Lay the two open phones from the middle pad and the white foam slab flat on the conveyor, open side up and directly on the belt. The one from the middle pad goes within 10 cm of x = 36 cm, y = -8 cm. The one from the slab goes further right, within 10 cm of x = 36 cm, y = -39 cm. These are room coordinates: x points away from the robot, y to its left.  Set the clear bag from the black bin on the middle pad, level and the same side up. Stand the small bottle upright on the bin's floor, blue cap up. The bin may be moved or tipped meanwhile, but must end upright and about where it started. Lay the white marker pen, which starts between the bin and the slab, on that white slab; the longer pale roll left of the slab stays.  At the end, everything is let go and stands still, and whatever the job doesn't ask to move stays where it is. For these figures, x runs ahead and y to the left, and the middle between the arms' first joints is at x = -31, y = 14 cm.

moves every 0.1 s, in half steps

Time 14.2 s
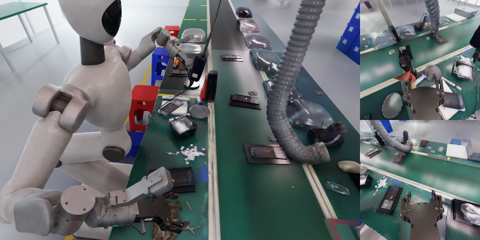C540 R501632316578556528533501406071e385636324 L521635523573557462454500411071e407637534

R504502509500496500500 L495512497502502502500
R510504521498492500500 L491524496
R523506546496482499500 L475550491507506508500
R531508568494474499500e507466467 L464572486510508512500e449474501
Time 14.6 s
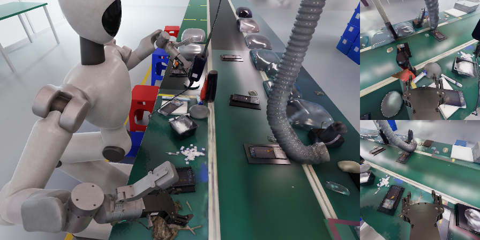C540 R504633323576556534541500409071e387634321 L518641522570560462452501413071e403636533

R534514591490466500500e513456456 L449590479511510517500e437466499
R531526605487460503500 L435600478512512519500
R523528615485454503500 L427596476511514517500
R516528616484452501500 L422592473509514516500
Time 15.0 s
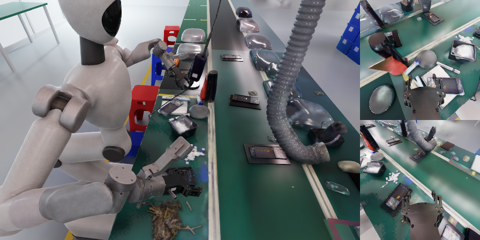C540 R509638344563560549566492425071e393626313 L506660517560571462444503418071e391631531

R502536615483452503500 L426578474505512515500
R493542613483450505500 L430566475503510513500e449462489
R476552603478448506500 L448544483502508509500e462462498
R464560593476448507500 L461530490500506508500
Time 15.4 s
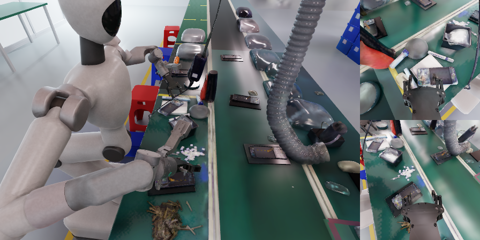C540 R506648367540569560589487456071e403616305 L494671513551576460438501422071e382625529

R447568577476448509500e557432471 L483512494
R434574560475448511500e556468487 L495504497
R423578535475450513500
R419572524477454513500
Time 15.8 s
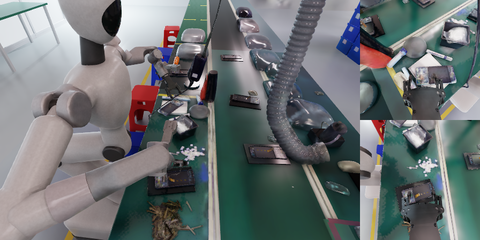C540 R492664377512583555599491493071e413609302 L493672513551576459437500422071e382624528

R427560505481464514500 Le496486507
R433550496485472513500 Le496484507
R455534490490482508500e508478493
R471520494494488507500e506472493
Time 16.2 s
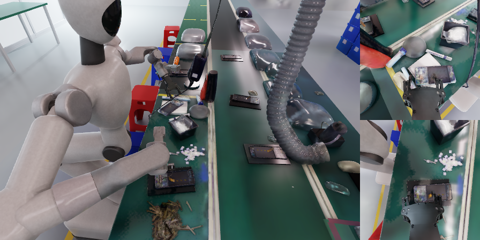C540 R480673377496588548599499510071e415609302 L492672513550576459437499422071e381623529

R489508494495496503500
hold
hold
hold
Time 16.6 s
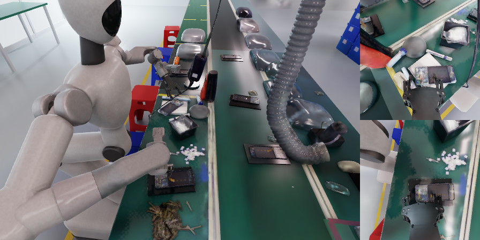C540 R479674376494588546599500512071e416608301 L493672513550576459437500422071e381623529

hold
hold
R502512502 L503512496
R501524506 L507522495
R499538512 L510536490
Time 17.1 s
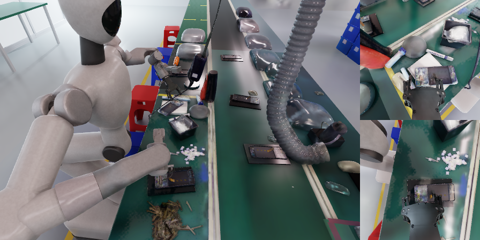C540 R479677376495589546599500512071e416609302 L493675512550576459437500422071e382623530

R497546516502498500500 L515542489
R497540514e512508502 L510534490
R496530509e510500500 L508524493
R501520504 L507518495
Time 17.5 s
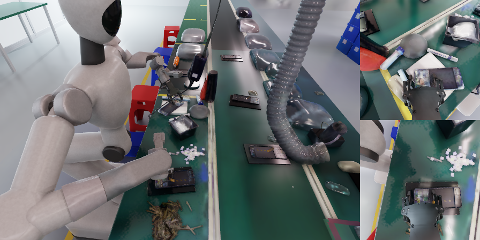C540 R479684379494588547599500513071e418611303 L495681510550576459437500422071e384625530

R501514504 L505514495
R500508502 L502508498
hold
R500504500500500500467 L502502500502500500467
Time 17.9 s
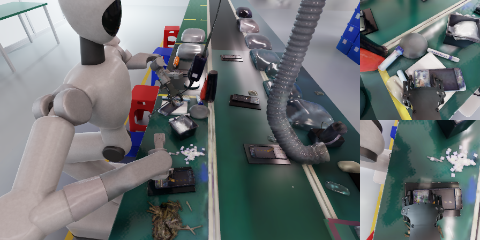C540 R479685379494588547599500513066e418612303 L496683510550576459437500422065e384626530

R500504500500500500467 L502502500502500500467
R498504500500500500478 L500500500500500500478
R498502500500500500488e505492497 L500500500500500500487
R498502500500500502488e505492497 L500502500500500500488
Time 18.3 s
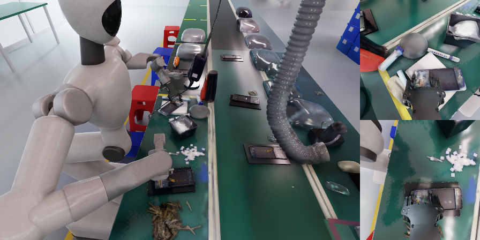C540 R479685379494588547599499513051e418611303 L496683510550576460437500422051e385626530

R498502500500500502488 L500502500500500500488
R498488500 L500486500
R498474500 L500472500
R502464500 L500464500
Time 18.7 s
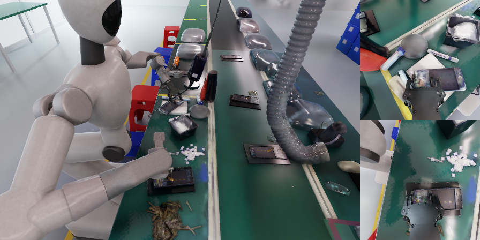C540 R478683379493588547599501513051e419610302 L496680510550577460438500422051e384625530

R506462499 L500464498
R504476499 L500478498
R504490499 L500492498
R502496500
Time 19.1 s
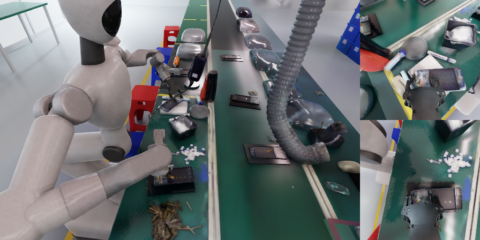C540 R479679379493588547599501513051e419609302 L496676510550577460437500422051e384625531

R502496500
hold
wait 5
R517496497500506500490 L501490513495504493490
R535492497500512500490 L505480526493510486490
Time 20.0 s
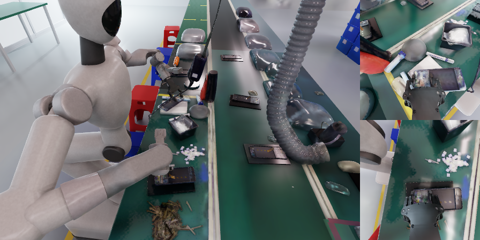C540 R481678379495588547599501510051e420610302 L496674511552574456434501425051e384625530

R573484493500522500490 L504460550485516476490
R598478490500530500490 L502442560478524467490
R621484487500530498490 L489430524473514462490
R630492485500526498490e574524526 L477424475469506461490e460494469
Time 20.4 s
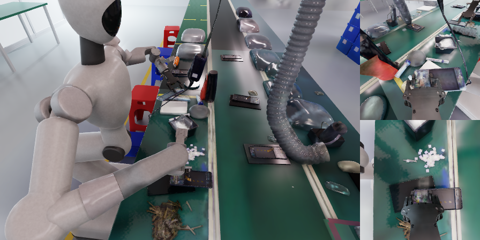C540 R501676376503588547600502490051e429616306 L495661515560550437425506434051e382627527

R635500481500526500490e580514529 L463426441461500461490e439492448
R636504478498528498490 L456436429456494464490
R633508479500526498490 L454436417454492464490
R631512481500522498490 L456434409458492465490e443498412
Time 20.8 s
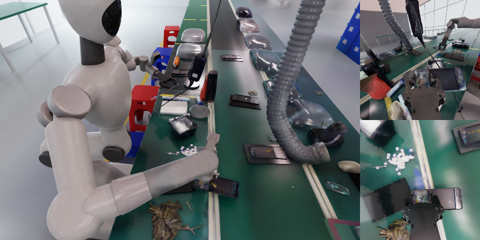C540 R528677372513588545596501472051e445619313 L487645500571510430429507430051e371628512

R631514481500522498490 L459434401458494465490e449486420
R629514480500522500490e586486555 L458444397458494467490
R578508488500512500490e554482534 L478468438474496480490e479490457
R526498493e518490510 L494490482491498496490e491476514
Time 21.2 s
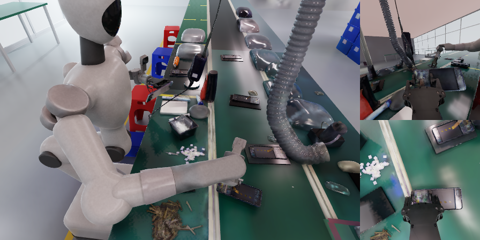C540 R548679369518588544592501461051e458618322 L481636485572481433433504426051e364626499

R553506491500508500490 L490486451481498486490
R551508492500508500490e537492530 L490486451479498483490e497502487
R522500501e516494514 L498492479489500494490e500488518
R555508489498508500490 L492486451479498483490
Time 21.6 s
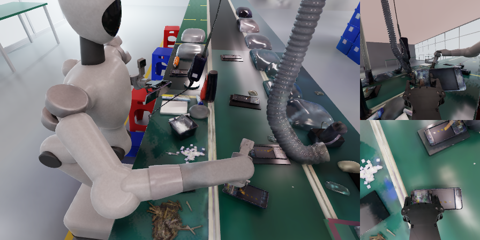C540 R556680367520588543590501457051e463617327 L479633477570467436433502425051e363625500

R554510487498508500490e537488538 L491486453479496483490e502510490
R542516497500508500490 L503494429491500496490e499502494
R522518494e516498520 L503502447e499492512
R528528496498504500490 L500494431
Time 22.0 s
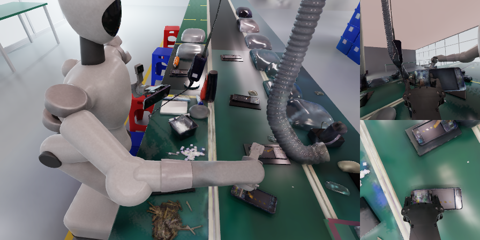C540 R564684366522588542588501453051e469615334 L479632464569461438433501425051e363626498

R524528495 L517518401511504508490
R510518500e509498514 L518510434507504508490e505512495
R500514498 L523510437509504506490e511516506
R500510498500500500514e500500500 L513516450509504506490e509510514
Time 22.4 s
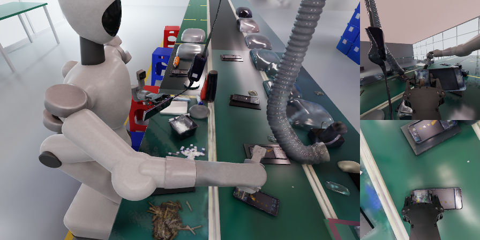C540 R566687366522588542588500452052e472615337 L482636449569471433431503428051e364629496

R500506498500500500514 L527522442507502508490
R500502498498500500511 L542550417516506514490
Re498500498 L532526443507504506490e528538504
L530526443507502506490e531536509
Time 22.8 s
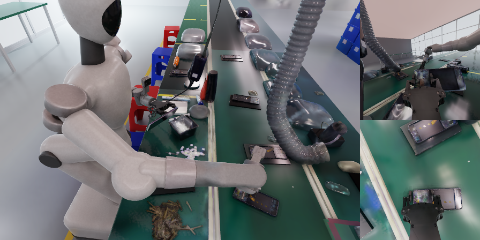C540 R566687366522588542588500452064e472615337 L489644436569481430429504430051e369636495

L535554413518506514490
L538556398521512517490
L536552399525514516490
L528548404535522518490e583564511
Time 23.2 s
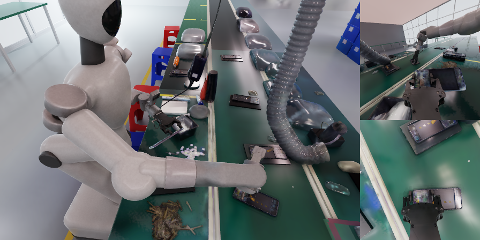C540 R566687366522588541588500452064e472615337 L495658417562506422422506438051e380646493

L524542407543530521490e610572521
L515536409547534518490
L511530408545534518490
Re501488494 L509530408545534520490
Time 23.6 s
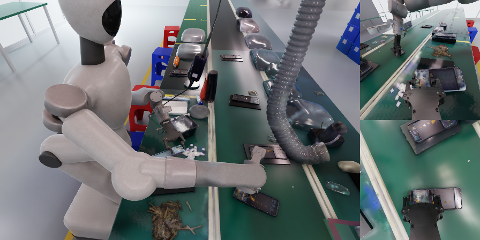C540 R566687366522588542588500452064e472615337 L496670399538544419408507461051e407659493

Re501488494 L509530410545534518490
R501500494 L507528409545536518490
L508532412547536518490
R499500506 L512534435532524511490
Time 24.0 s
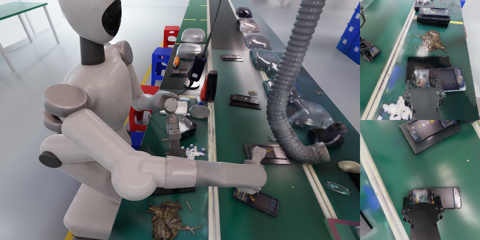C540 R566687365522588541588500452064e472614337 L496678382510572432401501486051e443660485

L512538462518512504490
L503538484508506502490
L502524492e508498502
L501510496500500500514e507498506
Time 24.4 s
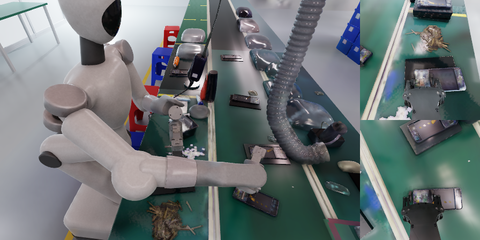C540 R566687366522588541588500452064e472613337 L496684378506576435400500490052e450658482

L502504500502500500514
L504500501502498498510
hold
hold
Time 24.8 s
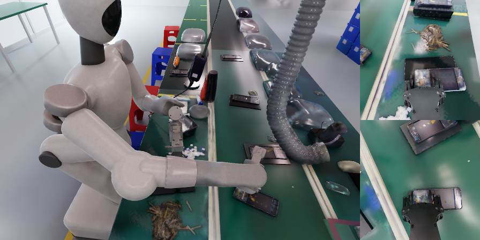C540 R566687366522588541588500452064e472613336 L497684378506577436401500490063e450659482

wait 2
R500482500 L500482498490500500500
R500464500 L500464498478500497500
R462466506502496498505 L506452520471488490500
R424476513502490498505 L508448539467476483500
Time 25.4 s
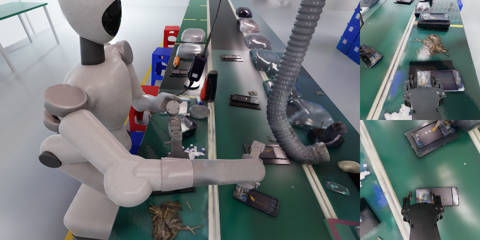C540 R561681367522588542589500454066e467612330 L498676380515564425401505484063e440661485

R394496510504484501505 L508456559470462475494
R384500516504480501500 L511468576477452473494
R384500516506472501500 L507472581478450471493
R388496517508466500500 L507474583478448471500
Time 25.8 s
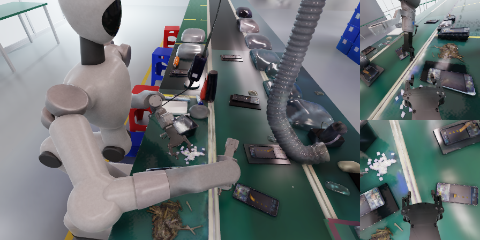C540 R539679370515586549595501470070e453613316 L503666395554541427416521450056e409660491

R392494516508468500500 L501482590479448473494e353450526
R390492516506470499500 L500486596479450473500e378442527
R390492516506472499500 L498492598472452480500
R390492516506472499500 L498498596464454488500
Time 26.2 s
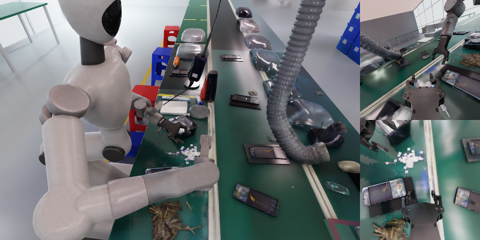C540 R518677373505583555600500491070e440610308 L505661415584514447446522419052e385650494

R395492515506472501500 L496506595458456495500
R395490515506472501500 L498506596453458498500
R420494512504480501500 L498508598451460500500e472476496
R443498508502486500500 L497508602451458498500e484484499
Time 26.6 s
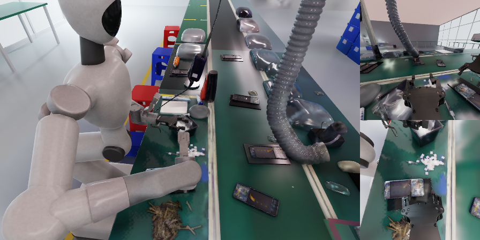C540 R500675376496581558600499508070e432607304 L505660435597496475474490404052e376644491

R470500506502492500500 L493510601453460498500
R489502502e499486496 L496510556473478500500e499498506
R496502499e502486498 L496508556474476499500
L496506575456466495500
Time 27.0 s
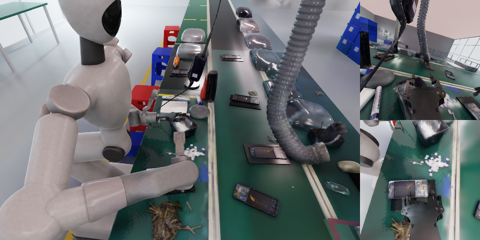C540 R497675377494581559599500510070e431605303 L504660451600490499495464407052e375643492

Re500498500 L496510548472478498500e509508504
Re500498500 L500506510494494501500e518510530
L501498496
hold
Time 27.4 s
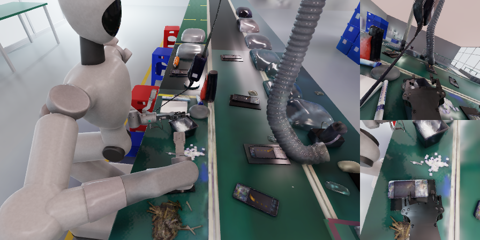C540 R497675376494581559599500510070e431604303 L504661455599491506501456410052e376644493

hold
hold
L499504516504498509495
L497508532509496516495
L485522562497484516494
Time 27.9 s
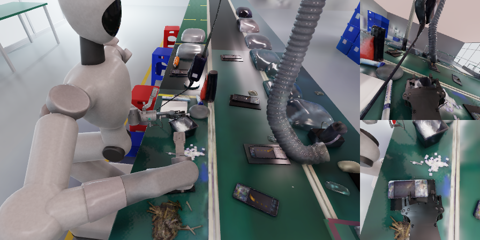C540 R497675376494581559599500510070e431604303 L504663460600497509507459409047e375642494

L475536581483474515500
L475542570497474516495
L480540555515478517500
L486536538534484524493e495496487
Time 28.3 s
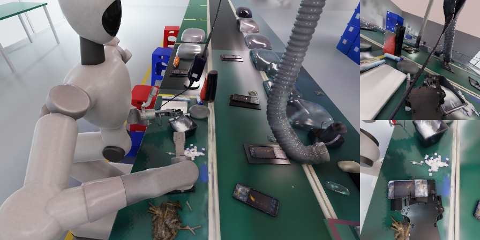C540 R497675376494581559599500510070e431604303 L499671473596508526527465410041e371639492

L488532528549488529494e500502492
L493524521549492529492
Re500500500 L498512510525494516495e509508508
L498510512526494514500
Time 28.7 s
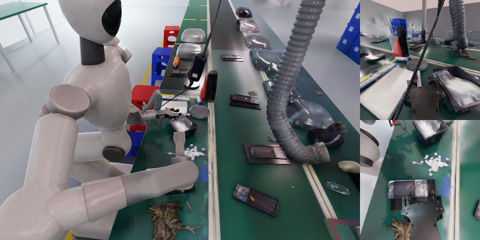C540 R497675376494581559599500510070e431604303 L498676477593515535536494407034e371640491

L500512508527498516500
L498512508522496513500
L499504506511496506500e510508510
Le509506514
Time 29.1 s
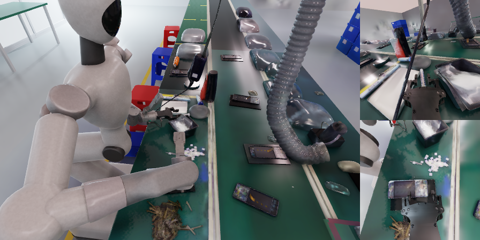C540 R497675376494581559599500510070e431604303 L497678479590518539538512408033e373641491

L502498498
hold
hold
R501510504 L500508500497500505500
R500522508 L500520500493500513500
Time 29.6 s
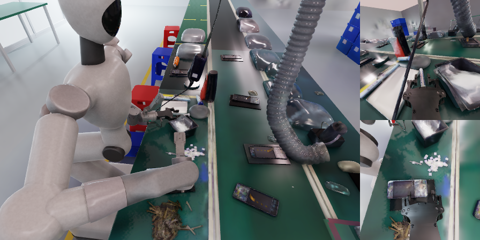C540 R498676377495581559600499510070e431605303 L497679478590521539537512408033e374641492

R499534516 L498526502492500519500
R496544520500502502500 L497528504492498521500e506504509
R497536516 L498524502494498517500e510508512
R496526509 L502516500496500511500
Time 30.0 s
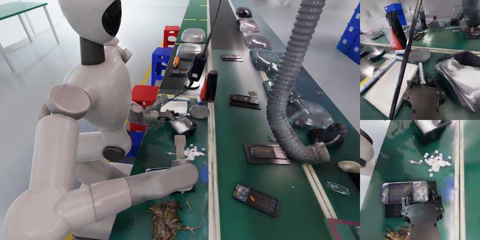C540 R498683380495581559600500509070e433607304 L497685479585535538536512408033e374642493

R496518507 L502508500497498505500
R494516507
R497510504 L500502500500500500475e509504514
R498506502 L500506502500500500475e510504519
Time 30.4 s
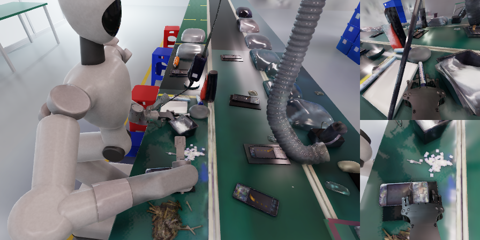C540 R498685380495581559600500509070e434608304 L497686479585537538537512408020e375643494

R498504502500500500468 L500506500500502500484
R498504502500500500468 L498508500500500500493
R496504501500498502478e506492499 L498508500500500502493
R496502501500498502488e506492499 L498506500502500502493
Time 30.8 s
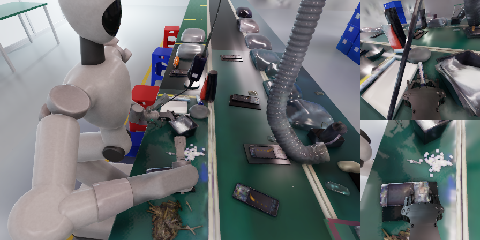C540 R498685380495581559600500509051e434608304 L497686479585536538536511408016e376643495

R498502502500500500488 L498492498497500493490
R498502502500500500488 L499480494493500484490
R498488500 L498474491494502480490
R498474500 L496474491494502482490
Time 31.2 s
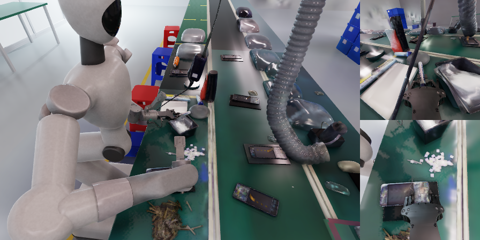C540 R497684380494581558600501509051e434607304 L498681478589527536537503407016e375642496

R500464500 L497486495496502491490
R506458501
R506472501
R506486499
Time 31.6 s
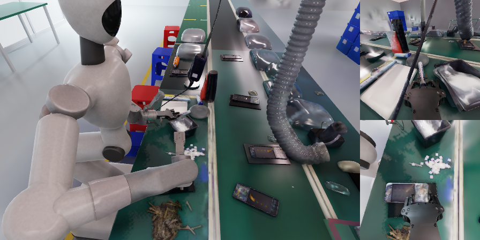C540 R497679381494581558600501509043e433606304 L497680477590526535536501407016e375641497

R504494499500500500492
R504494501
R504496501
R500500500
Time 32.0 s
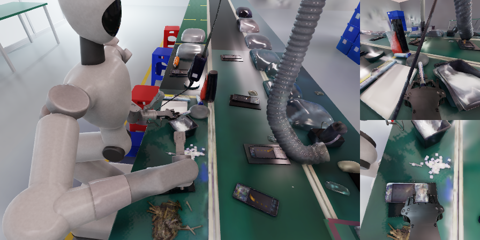C540 R497679381494581558600501509039e433605304 L497680477590526535536501407016e375641497

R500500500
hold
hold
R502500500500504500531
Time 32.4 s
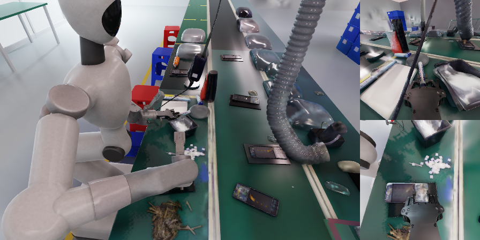C540 R497679381494581558600501509043e433605304 L497680477590526535536501407016e375641497

R502502500500506500531
R500506498500508500521
R500508498500510500505
R498514498
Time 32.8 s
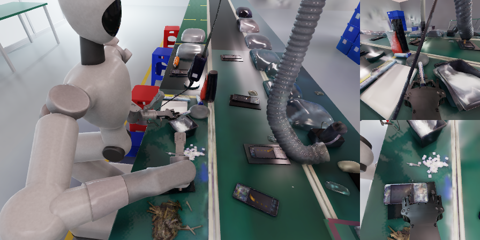C540 R498680380498581559600500504069e432605303 L497680477590526535536501407016e375641497

R498518500
R500522500
R500524500
R498520500
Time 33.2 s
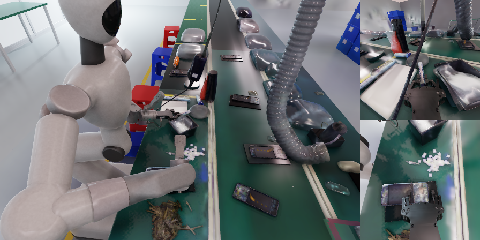C540 R498683380498581559600500503069e432606303 L497680477590526535536501407016e375641497

R498516500
R500510500
R500504500
R500502500500500500469
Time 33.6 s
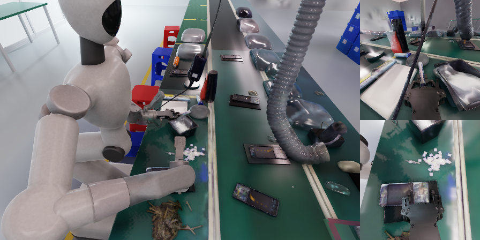C540 R498685380498581559600500503064e432607304 L497680477590526535536501407016e375641497

R500504500500500500469
R500504500500500500479
R502504500500500500488
R500504500500500500488
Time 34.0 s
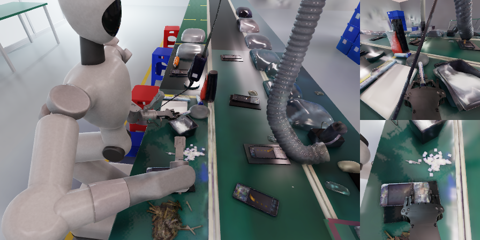C540 R498685380498581559600500504051e432607304 L497680477590526535536501407016e375641497

R500502500500502500488
R500488500
R500476500
R502464500
R504460501
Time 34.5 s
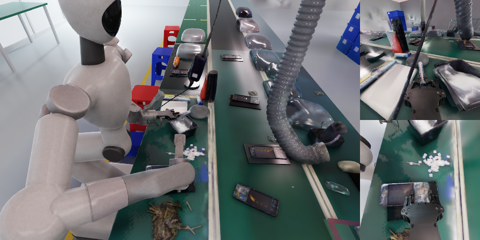C540 R497681380498581559600501503051e431605303 L497680477590526535536501407016e375641497

R504474501
R502488500
R500494500
R500494500
R502496500
R502496500
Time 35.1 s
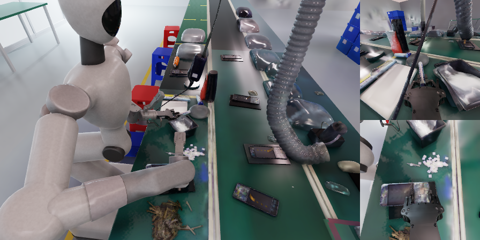C540 R497679380498581559600500503051e431604303 L497680477590526535536501407016e375641497

hold
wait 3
R509496486500510500490 L504490493491502494490
R521492470500520500490 L507480487484504490490
R539488439500538502490 L512462474469508481490
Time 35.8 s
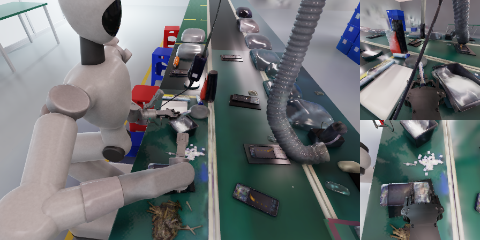C540 R501677376504580559600501492051e428603302 L498677475592524531534490407016e375641499

R552484419499554504490 L516448464457512472490
R562482401498564502490 L518440461449514469490
R560482398498564502490 L519438459448514466490
R562486392497564504490 L510438461448514466490
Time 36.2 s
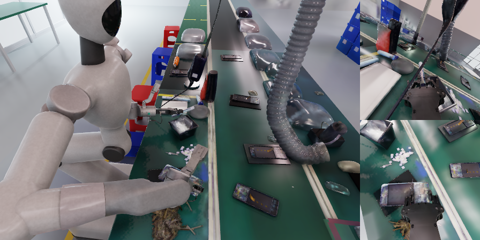C540 R514673357528581551586502449051e421598300 L501665467598511516519449416016e376640504

R564488391497564504490 L501440465448514466490
R565494387498562502490 L474432466473518464490e502486529
R563500387498562502490 L454426464496522460490e492474529
R558508388498564502490 L423440480517524461490
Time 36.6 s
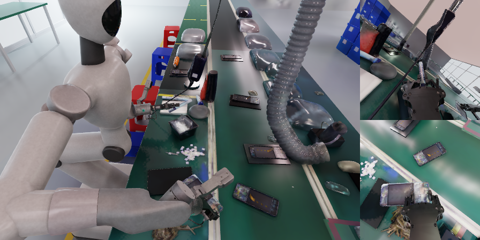C540 R528671334548582532553503415051e420598300 L495649461599483501490435425016e376636511

R558510392498564500490e507526504 L401442493531524460490
R558514392498562500490e517538508 L423468525546510475490
R558522390500564500490 L455484550554496485490
R557526387500562500490 L484496574557482494490e441434469
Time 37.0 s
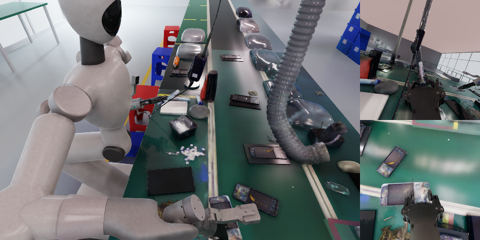C540 R541674310557582506508502400051e424604302 L482642467594468488476467409016e370622516

R558524388498560500490 L502504586559474500490e439444448
R558524388498560500490 L511514594559470502490
R562520390498560498490 L517522595559470500490
R562518390498560498490 L518540588549480512490
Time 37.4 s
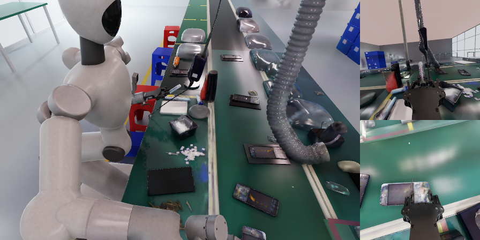C540 R552679286554581479464500407051e437613308 L484645484596473493495507400016e362615508

R562518390500560498490e607542565 L517556583537484526490
R547528422500544498490e591528562 L515576566519494545490e500452537
R529540457502528498490 L513590556502500560490
R512534480500512500490 L508600539497506565490
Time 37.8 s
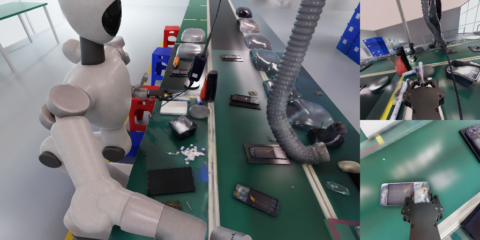C540 R560684272547581465441500420051e453618318 L487660498600504497496516401016e362608514

R504524493 L507604532497506563490
R500512498500500500514 L506586520500504541490e511506515
R500504500500500500514 L504564509502504521490e499534487
R500500500500500500511 L504544511500500508490
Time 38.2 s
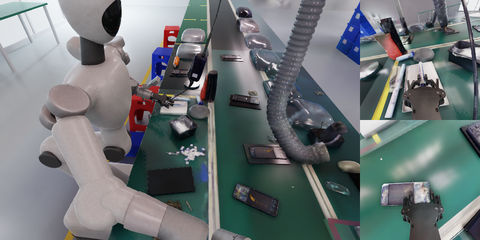C540 R561687271547581465440501420061e454619319 L488679502593536493488512401016e366606521

L503528505
L502512502500500500517
L502500500500500500517e491508484
L500498500500500500513e489506483
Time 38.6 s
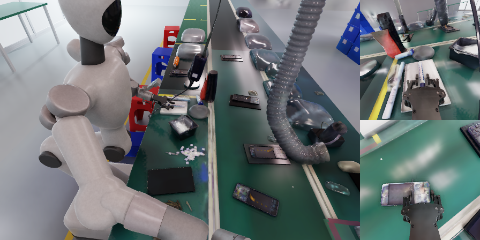C540 R561687271547581465439501420064e454619319 L488682503593537493488511401029e366609520

L502496502
hold
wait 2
R500482500 L502482500
R500464500 L502464500
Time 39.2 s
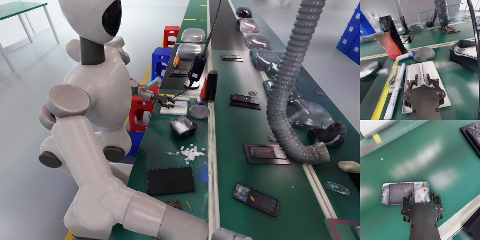C540 R561685271547581465440500420064e453618319 L489679503593536493488512401031e366609520

R498456530497484504500 L535464509505516507505
R493458564498468508500 L568470518511532515505e540508551
R487480599498452512500 L605476526517546516509e580532578
R483498621497444516500 L626484535519548516507
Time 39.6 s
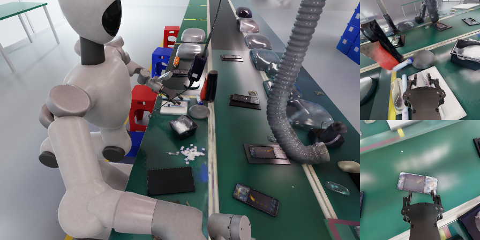C540 R559678287550584477462496407064e448616314 L503676506583548474463515408038e377608531

R479510630496440518500 L627490537521554517511
R481506629496438518500 L618492531520558521508
R479502626496438518500 L592494528532550525507
R481496627497438516500 L571494523542542525500
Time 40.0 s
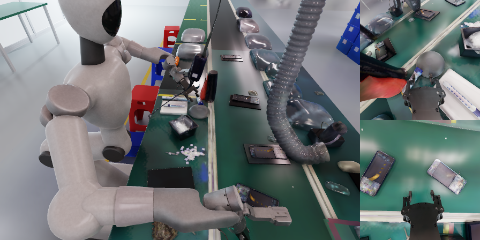C540 R555680315544590497508493401064e447612311 L523675511559568457429519433049e410603550

R477494626495440515500 L545498510546538526500
R475492626495440515500 L533500507550534527500
R471488627497440516500 L520498500550534527500
R469484626497440516500 L513498499550534527500
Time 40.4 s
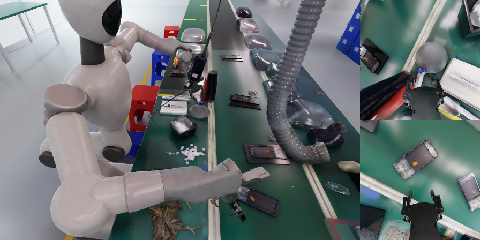C540 R549679338533594510546494411064e451605312 L528676512536588470412521457049e432590552

R466480624496446518500 L509498496548532526500
R462480623493452521500 L509498496546532526500
R458478620494452519500 L507500497533524519500
R454476619494452519500 L504502499522516513500
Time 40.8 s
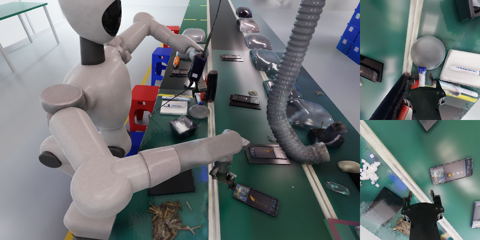C540 R541675363513598517576501435064e461597318 L529675511516598493403515483049e453578546

R451474614494452519500 L499504504511506508500
R451470616494452519500
R449472614492450521500 L499504504
R447474614492446521500
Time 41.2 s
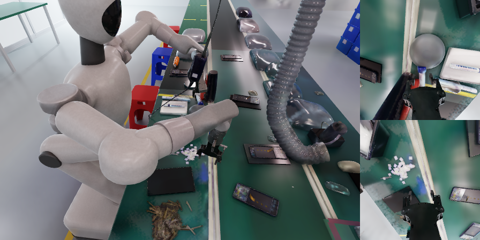C540 R527670391489599513594515469064e474586333 L529676512513599497402512486049e456577544

R451480608496448520500 Le497514505
R454484603501450516500 Le495516505
R457488599514458511500
R457492597525464507500e513492537
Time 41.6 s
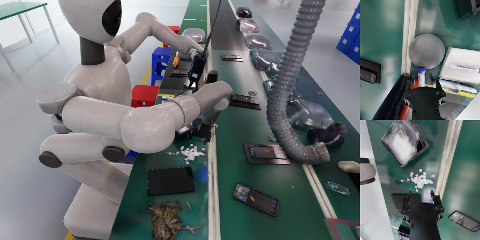C540 R517666412475596513597525504064e482583348 L529676512512599497402511486049e456579544

R455500595531464507500e508500528
R458504591532460505500
R455506595535458507500
R453508594537458510500
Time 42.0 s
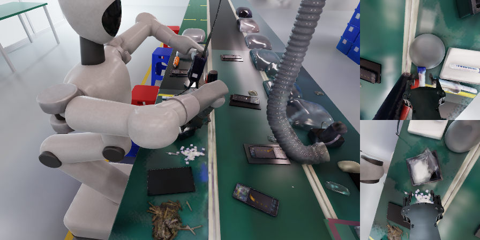C540 R509666432465590527589524538064e483585353 L529676512512599497402512486049e456579544

R465508570527470508500 Le495514505
R476506548518480504500e506506530 Le495516505
R487504524510490502500e505494517
R499504504
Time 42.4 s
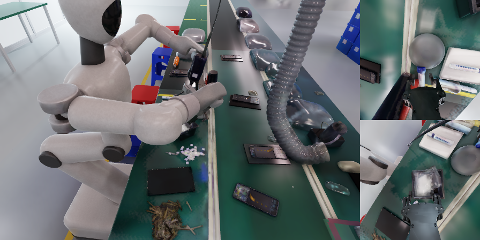C540 R504667440458585532583521552064e485588358 L529676512512599497402511486049e455581545

hold
hold
hold
hold
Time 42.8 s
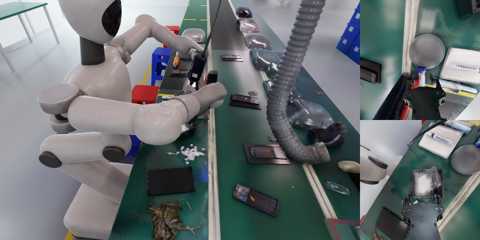C540 R504667440458585532583521552064e485588358 L529676512512599497402512486049e455581545

hold
hold
R500510510 L500512500
R500522520 L502526500500502500500
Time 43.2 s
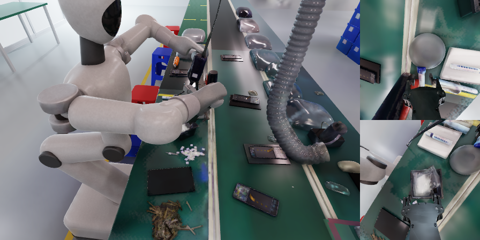C540 R505668441459585532583520552064e485588359 L529677512512599498402512486049e455581545

R496536520 L504540501
R498546512 L506548499500504500500
R497542504e501512515 L504542499
R496536501e501506513 L502532498
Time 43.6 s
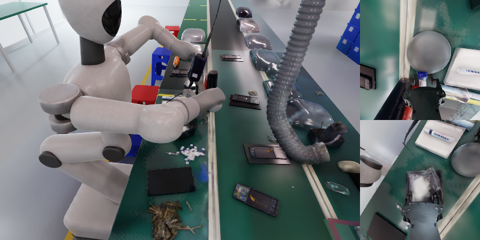C540 R505675444458585533583521552064e485592363 L530685512512599497401512488049e459583543

R498530498 L500516498
R500522500 L500504498
R496514499 L502500498500500500473
R496506499 L502502498500500500473
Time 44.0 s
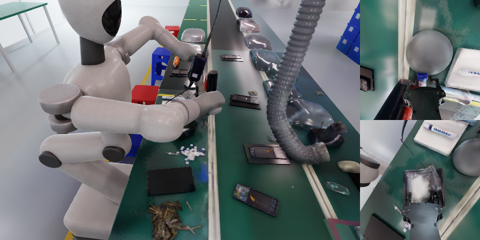C540 R505679444459585533583521552064e485593364 L530687513512599497401512488041e459583543

R498506500500502500466 L500502498500500500482
R498506500500502500466 L500500498500500500490
R500506500500500500476e501492506 L500500498500500500490
R496504497498500502491e501490506 L500500498500500500490
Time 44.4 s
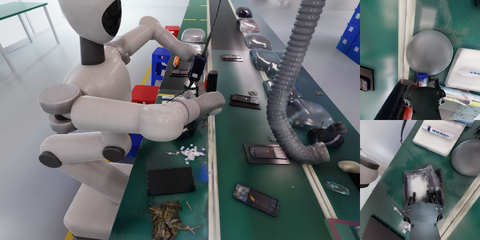C540 R505679444459585534583520551036e485592364 L530687513512599498401512488034e459583543

R495506495496500501494 L498492498
R495506495498500502494 L496482499
R495494495498498500495 L489466502
R493484494498498500505 L485458505
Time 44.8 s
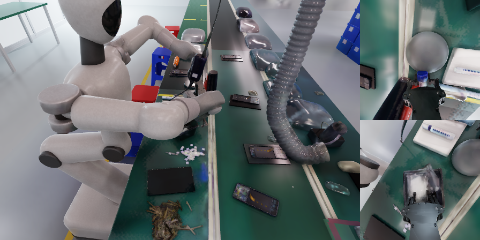C540 R505679444459585533583520551034e485591364 L529683512512599498401511488034e457582544

R495462495 L487464503
R497442495 L491472502
R501432496 L494486501
R501434496 L498494502
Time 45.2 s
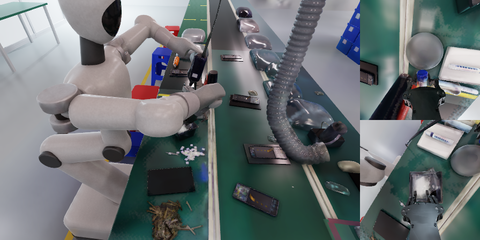C540 R504668443459585532583521552031e485585362 L527679512512599497401512488034e454582546

R500448498
R500462500
R498478500
R500490500e499482504
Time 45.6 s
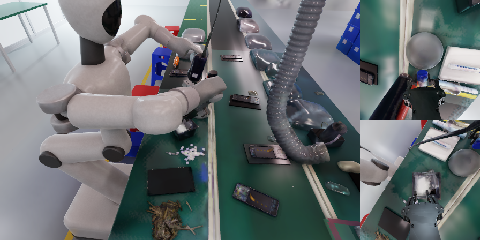C540 R504663442459585532583521552031e485582360 L527678512512599497401512488034e454582546

R500496502e499486504
hold
R502496500
R502496500
hold
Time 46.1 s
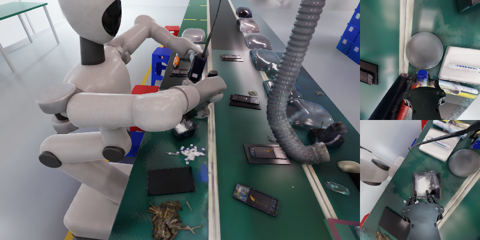C540 R504662442459585532583521552031e485580361 L527678513512599497401512488034e454582546

hold
hold
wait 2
R502508498498502500539
R503516496496502499539
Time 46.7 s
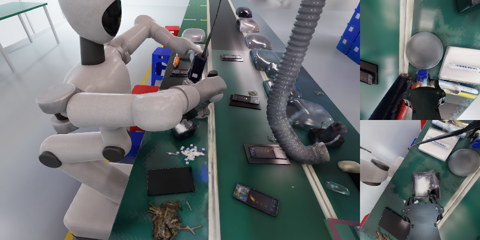C540 R504663442459586532584521551052e485580361 L527678513512599497401512488034e454582546

R505526495493502496528
R506532493491502494509
R504534493491502496500
R504534493491500496500
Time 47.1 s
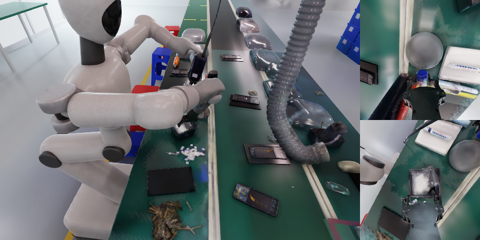C540 R506668441463589527585521548070e485581363 L527678513512599497401512488034e454582546

R504530493493500496500e501500515
R503526495
R500522498
R495522505
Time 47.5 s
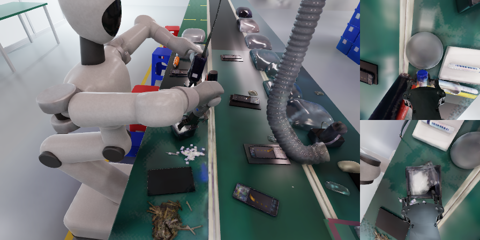C540 R507673440464590525586521547070e485582365 L527678513512599497401512488034e454582546

R491520504
R491516502
R493512503
R491512502
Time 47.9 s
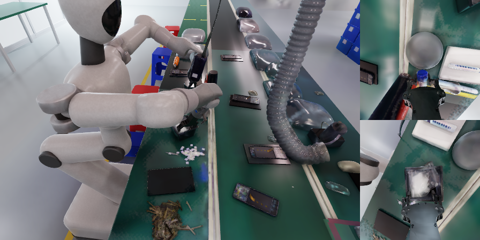C540 R506676441464590525586521547070e485583365 L527678513512599497401512488034e454582546

R493516503
R493518503
R493518505
R495518505
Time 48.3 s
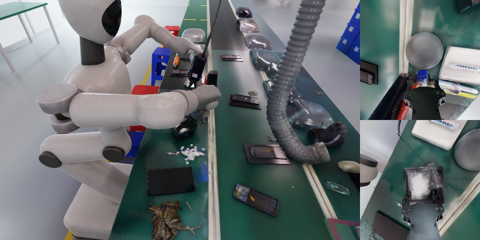C540 R505678442464590525586521547070e486585366 L527678513512599497401512488034e454582546

R495516505
R495516505
R497510504
R498506502
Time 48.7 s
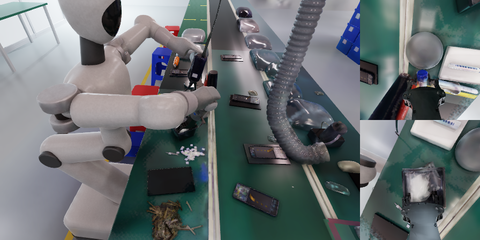C540 R505680442464590525586521547070e486586367 L527678513512599497401512488034e454582546

R498504502
R496504499
R496502499
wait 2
R498502500498500500460
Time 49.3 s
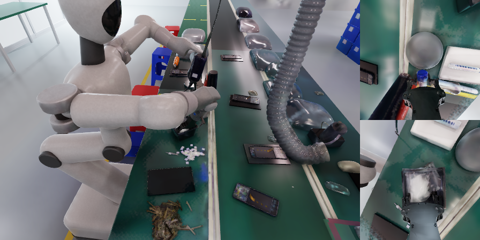C540 R504681442464590525585521548064e486586367 L527678513512599497401512488034e454582546

R500502502498500500460
R504500503500500500472
R506500501500500498478
R504502501500502498478
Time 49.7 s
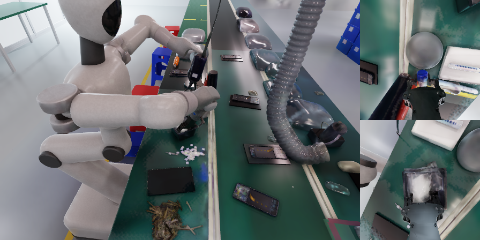C540 R504681443464590524585522548053e486586368 L527678513512599497401512488034e454582546

R504500501500502498478
R504500501
R504500501
R504500501
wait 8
R502488498
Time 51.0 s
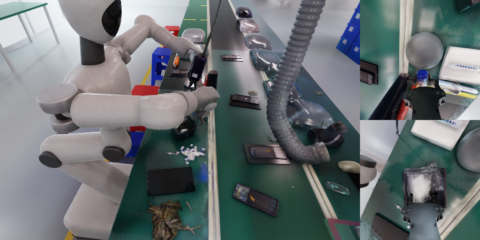C540 R504681443464590524585521547053e486586367 L527678513512599497401512488034e454582546

R502474498
R501458496
R499448496502500502490
R497438493505500503490
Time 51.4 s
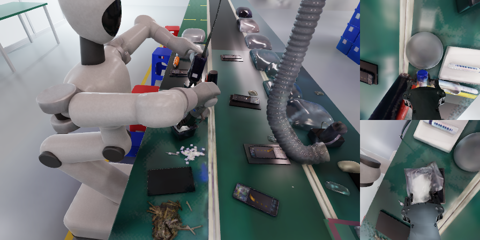C540 R504673442464590525586521547053e485582364 L527678513512599497401512488034e454582546

R500430492509502504490
R500440492509502504490
R501456494505500503490
R498476498
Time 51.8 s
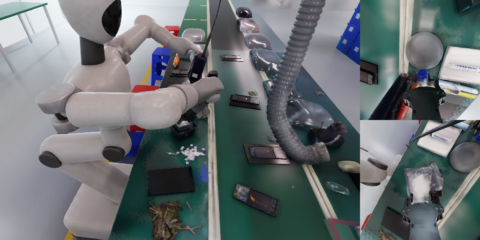C540 R503664440462588530586521547053e484578360 L527678513512599497401512488034e454582546

R500488502
R500494502
R500494500
R500494500
R500496502
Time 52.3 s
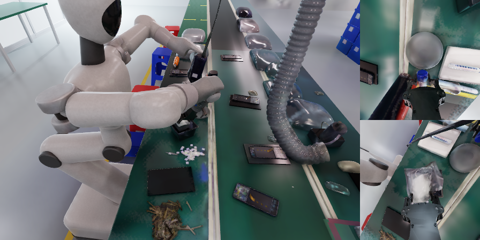C540 R503663440462587530585521548053e484577359 L527678513512599497401512488034e454582546

hold
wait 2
R496488491507506497490 L500494500492496500490
R492478480514512493490 L500486498482492500490
R486478448517516489490 L502472500465482501490
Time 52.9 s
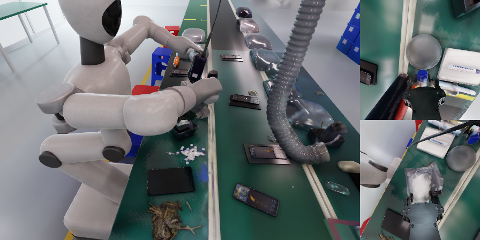C540 R502660437467587538589515544053e481576350 L526677512511599488402509483034e450583547

R477482424519516490490 L500462500453476502490
R476498399507510495490 L501456504445472501490
R478514383496504501490 L501454504443470500490
R478524383491500502490 L495450503442470502490
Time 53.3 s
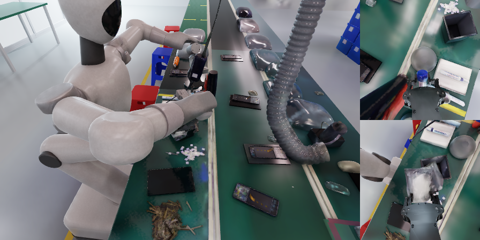C540 R498661417472586542591511539053e471574330 L526667510516586452407496463033e440587551

R480528383489500504490e454512437 L488446499442470504490
R480528383489500504490e453514443 L477438491442470502490
R479530387491500504490 L466432485442472502490
R477532385491500504490 L455422472440482492490
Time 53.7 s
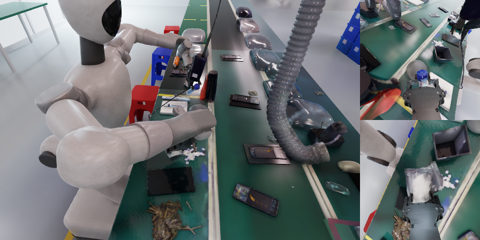C540 R494667393469588535591516539053e461576319 L520653507527558423416476452033e426593552

R480532383491500502490 L448414465441490481490
R479530387491500502490 L439408461441494479490
R480528392491500504490 L432404455441494479490
R487536426493500503490 L429406450443492478490
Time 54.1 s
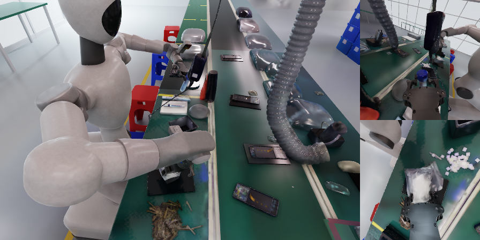C540 R491673371467590529590520539053e453577312 L507633498538516409414469459033e408601550

R493544458 L426408445445494480490
R494538482 L431416438441494479490
R495528493 L436426435439494477490
R498514500498500502518 L445450421453488482490
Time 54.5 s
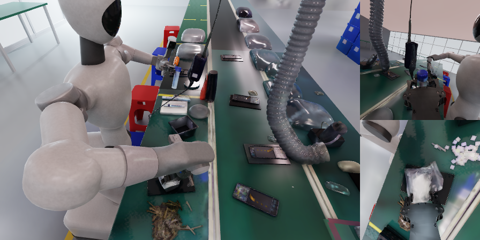C540 R490678367467590529590520539053e452579311 L495618487541476412411468468033e394609543

R496506499498500502518 L452466408466482485490
R498504500500500500515 L469496393486476491490e442538447
R498504500 L486524385499472496490e453540449
R498504500 L501544390499470494490
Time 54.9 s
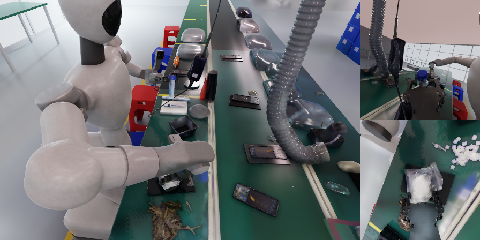C540 R490679367467590528590521539070e452579311 L489619463555464424416472453034e381618532

R498504500 L509562398499472496490
L519574418504470499490
L526576436510466502490
L531582461521462508490
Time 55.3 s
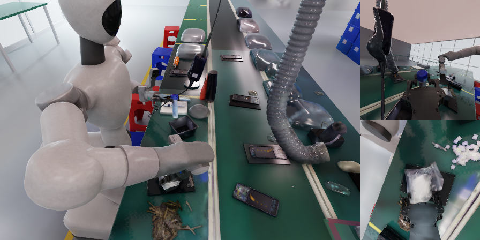C540 R490679367467590528590521539070e453579311 L493635447571470436430478432034e378631518

L533584480530460514490
L533588501532458515490
L532586513530460514490e466514409
L531584517527464516490
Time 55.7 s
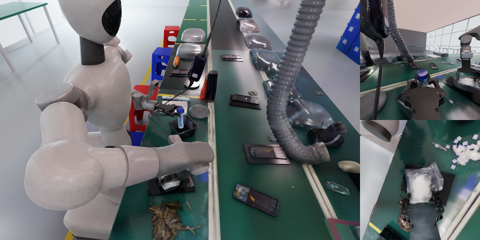C540 R490679367467590528590521539070e453579311 L500654447589491455454492412034e371635502

L529576518526464514490
L518552510517478508490
L509530504505490503490
L504522503504496501504e511508515
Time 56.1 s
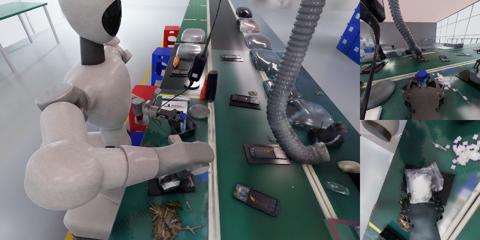C540 R490679367467590528590521539070e452579311 L504664449595500467467500405034e370638493

L500518500e512506523
L498512498500502500514
L500506500
L500502500500500500519
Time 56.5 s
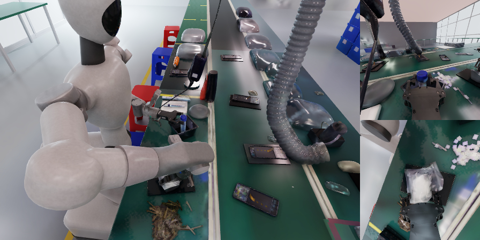C540 R490679367467590528590521539070e452579311 L504665449595500467467500405046e372639496

L500502500500500500512
L500502500500500502507
Le504500511
Le504500511
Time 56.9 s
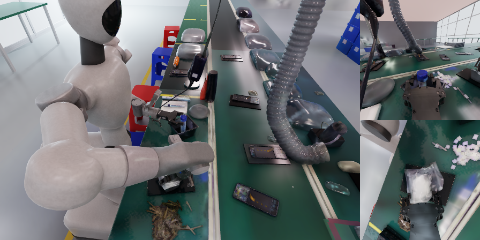C540 R490679367467590528590521539070e452579311 L504666449595501467467500405055e372639496

hold
hold
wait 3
R502486492 L493486503499500494500
R505470485 L489474504496500489500
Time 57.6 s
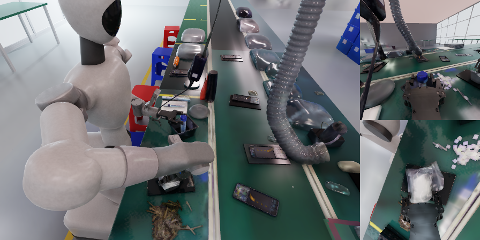C540 R490678366467590528590521539070e452579311 L503663449595497467467500405055e372638497

R514446474 L480458506493500484500
R519428467 L476444509492500478500
R522436472 L478454508495500483500
R519452479 L482468506497500487500
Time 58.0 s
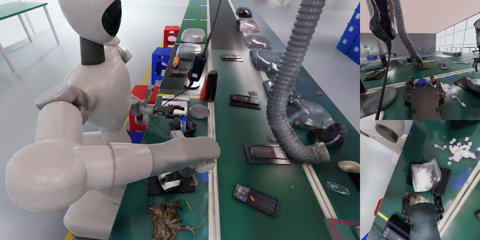C540 R492667361466590528590521539070e448576309 L500654450593485468467500406055e370636498

R508476489 L491484504497500493500
R505490495
hold
hold
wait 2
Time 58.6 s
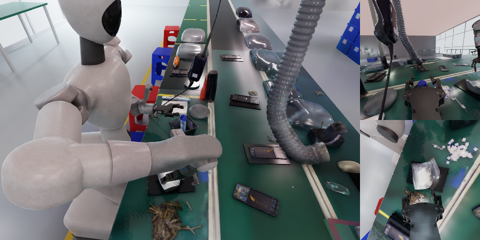C540 R493664359467590528590521539070e447574309 L499652450593481468467500406055e370635498

hold
hold
hold
hold
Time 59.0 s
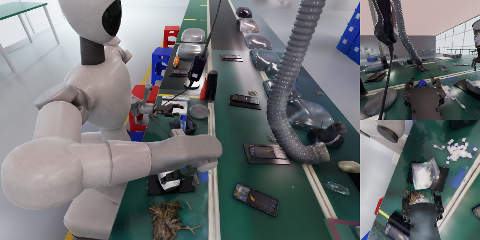C540 R493664359467590528590521539070e447574309 L499652450593481468467500406055e370635498

hold
hold
hold
hold
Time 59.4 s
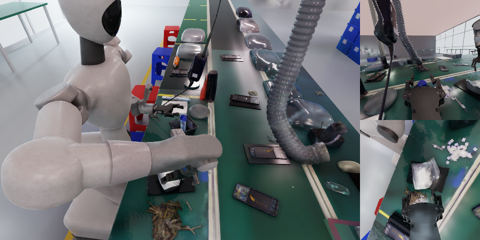C540 R493664359467590528590521539070e447574309 L499652450593481468467500406055e370635498

hold
hold
hold
hold
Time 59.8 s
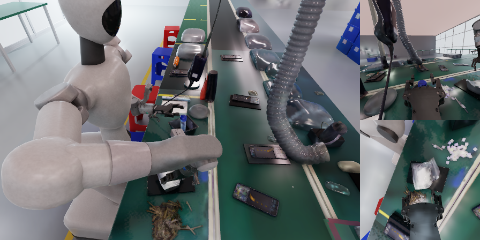C540 R493664359467590528590521539070e447574309 L499652450593481468467500406055e370635498

done
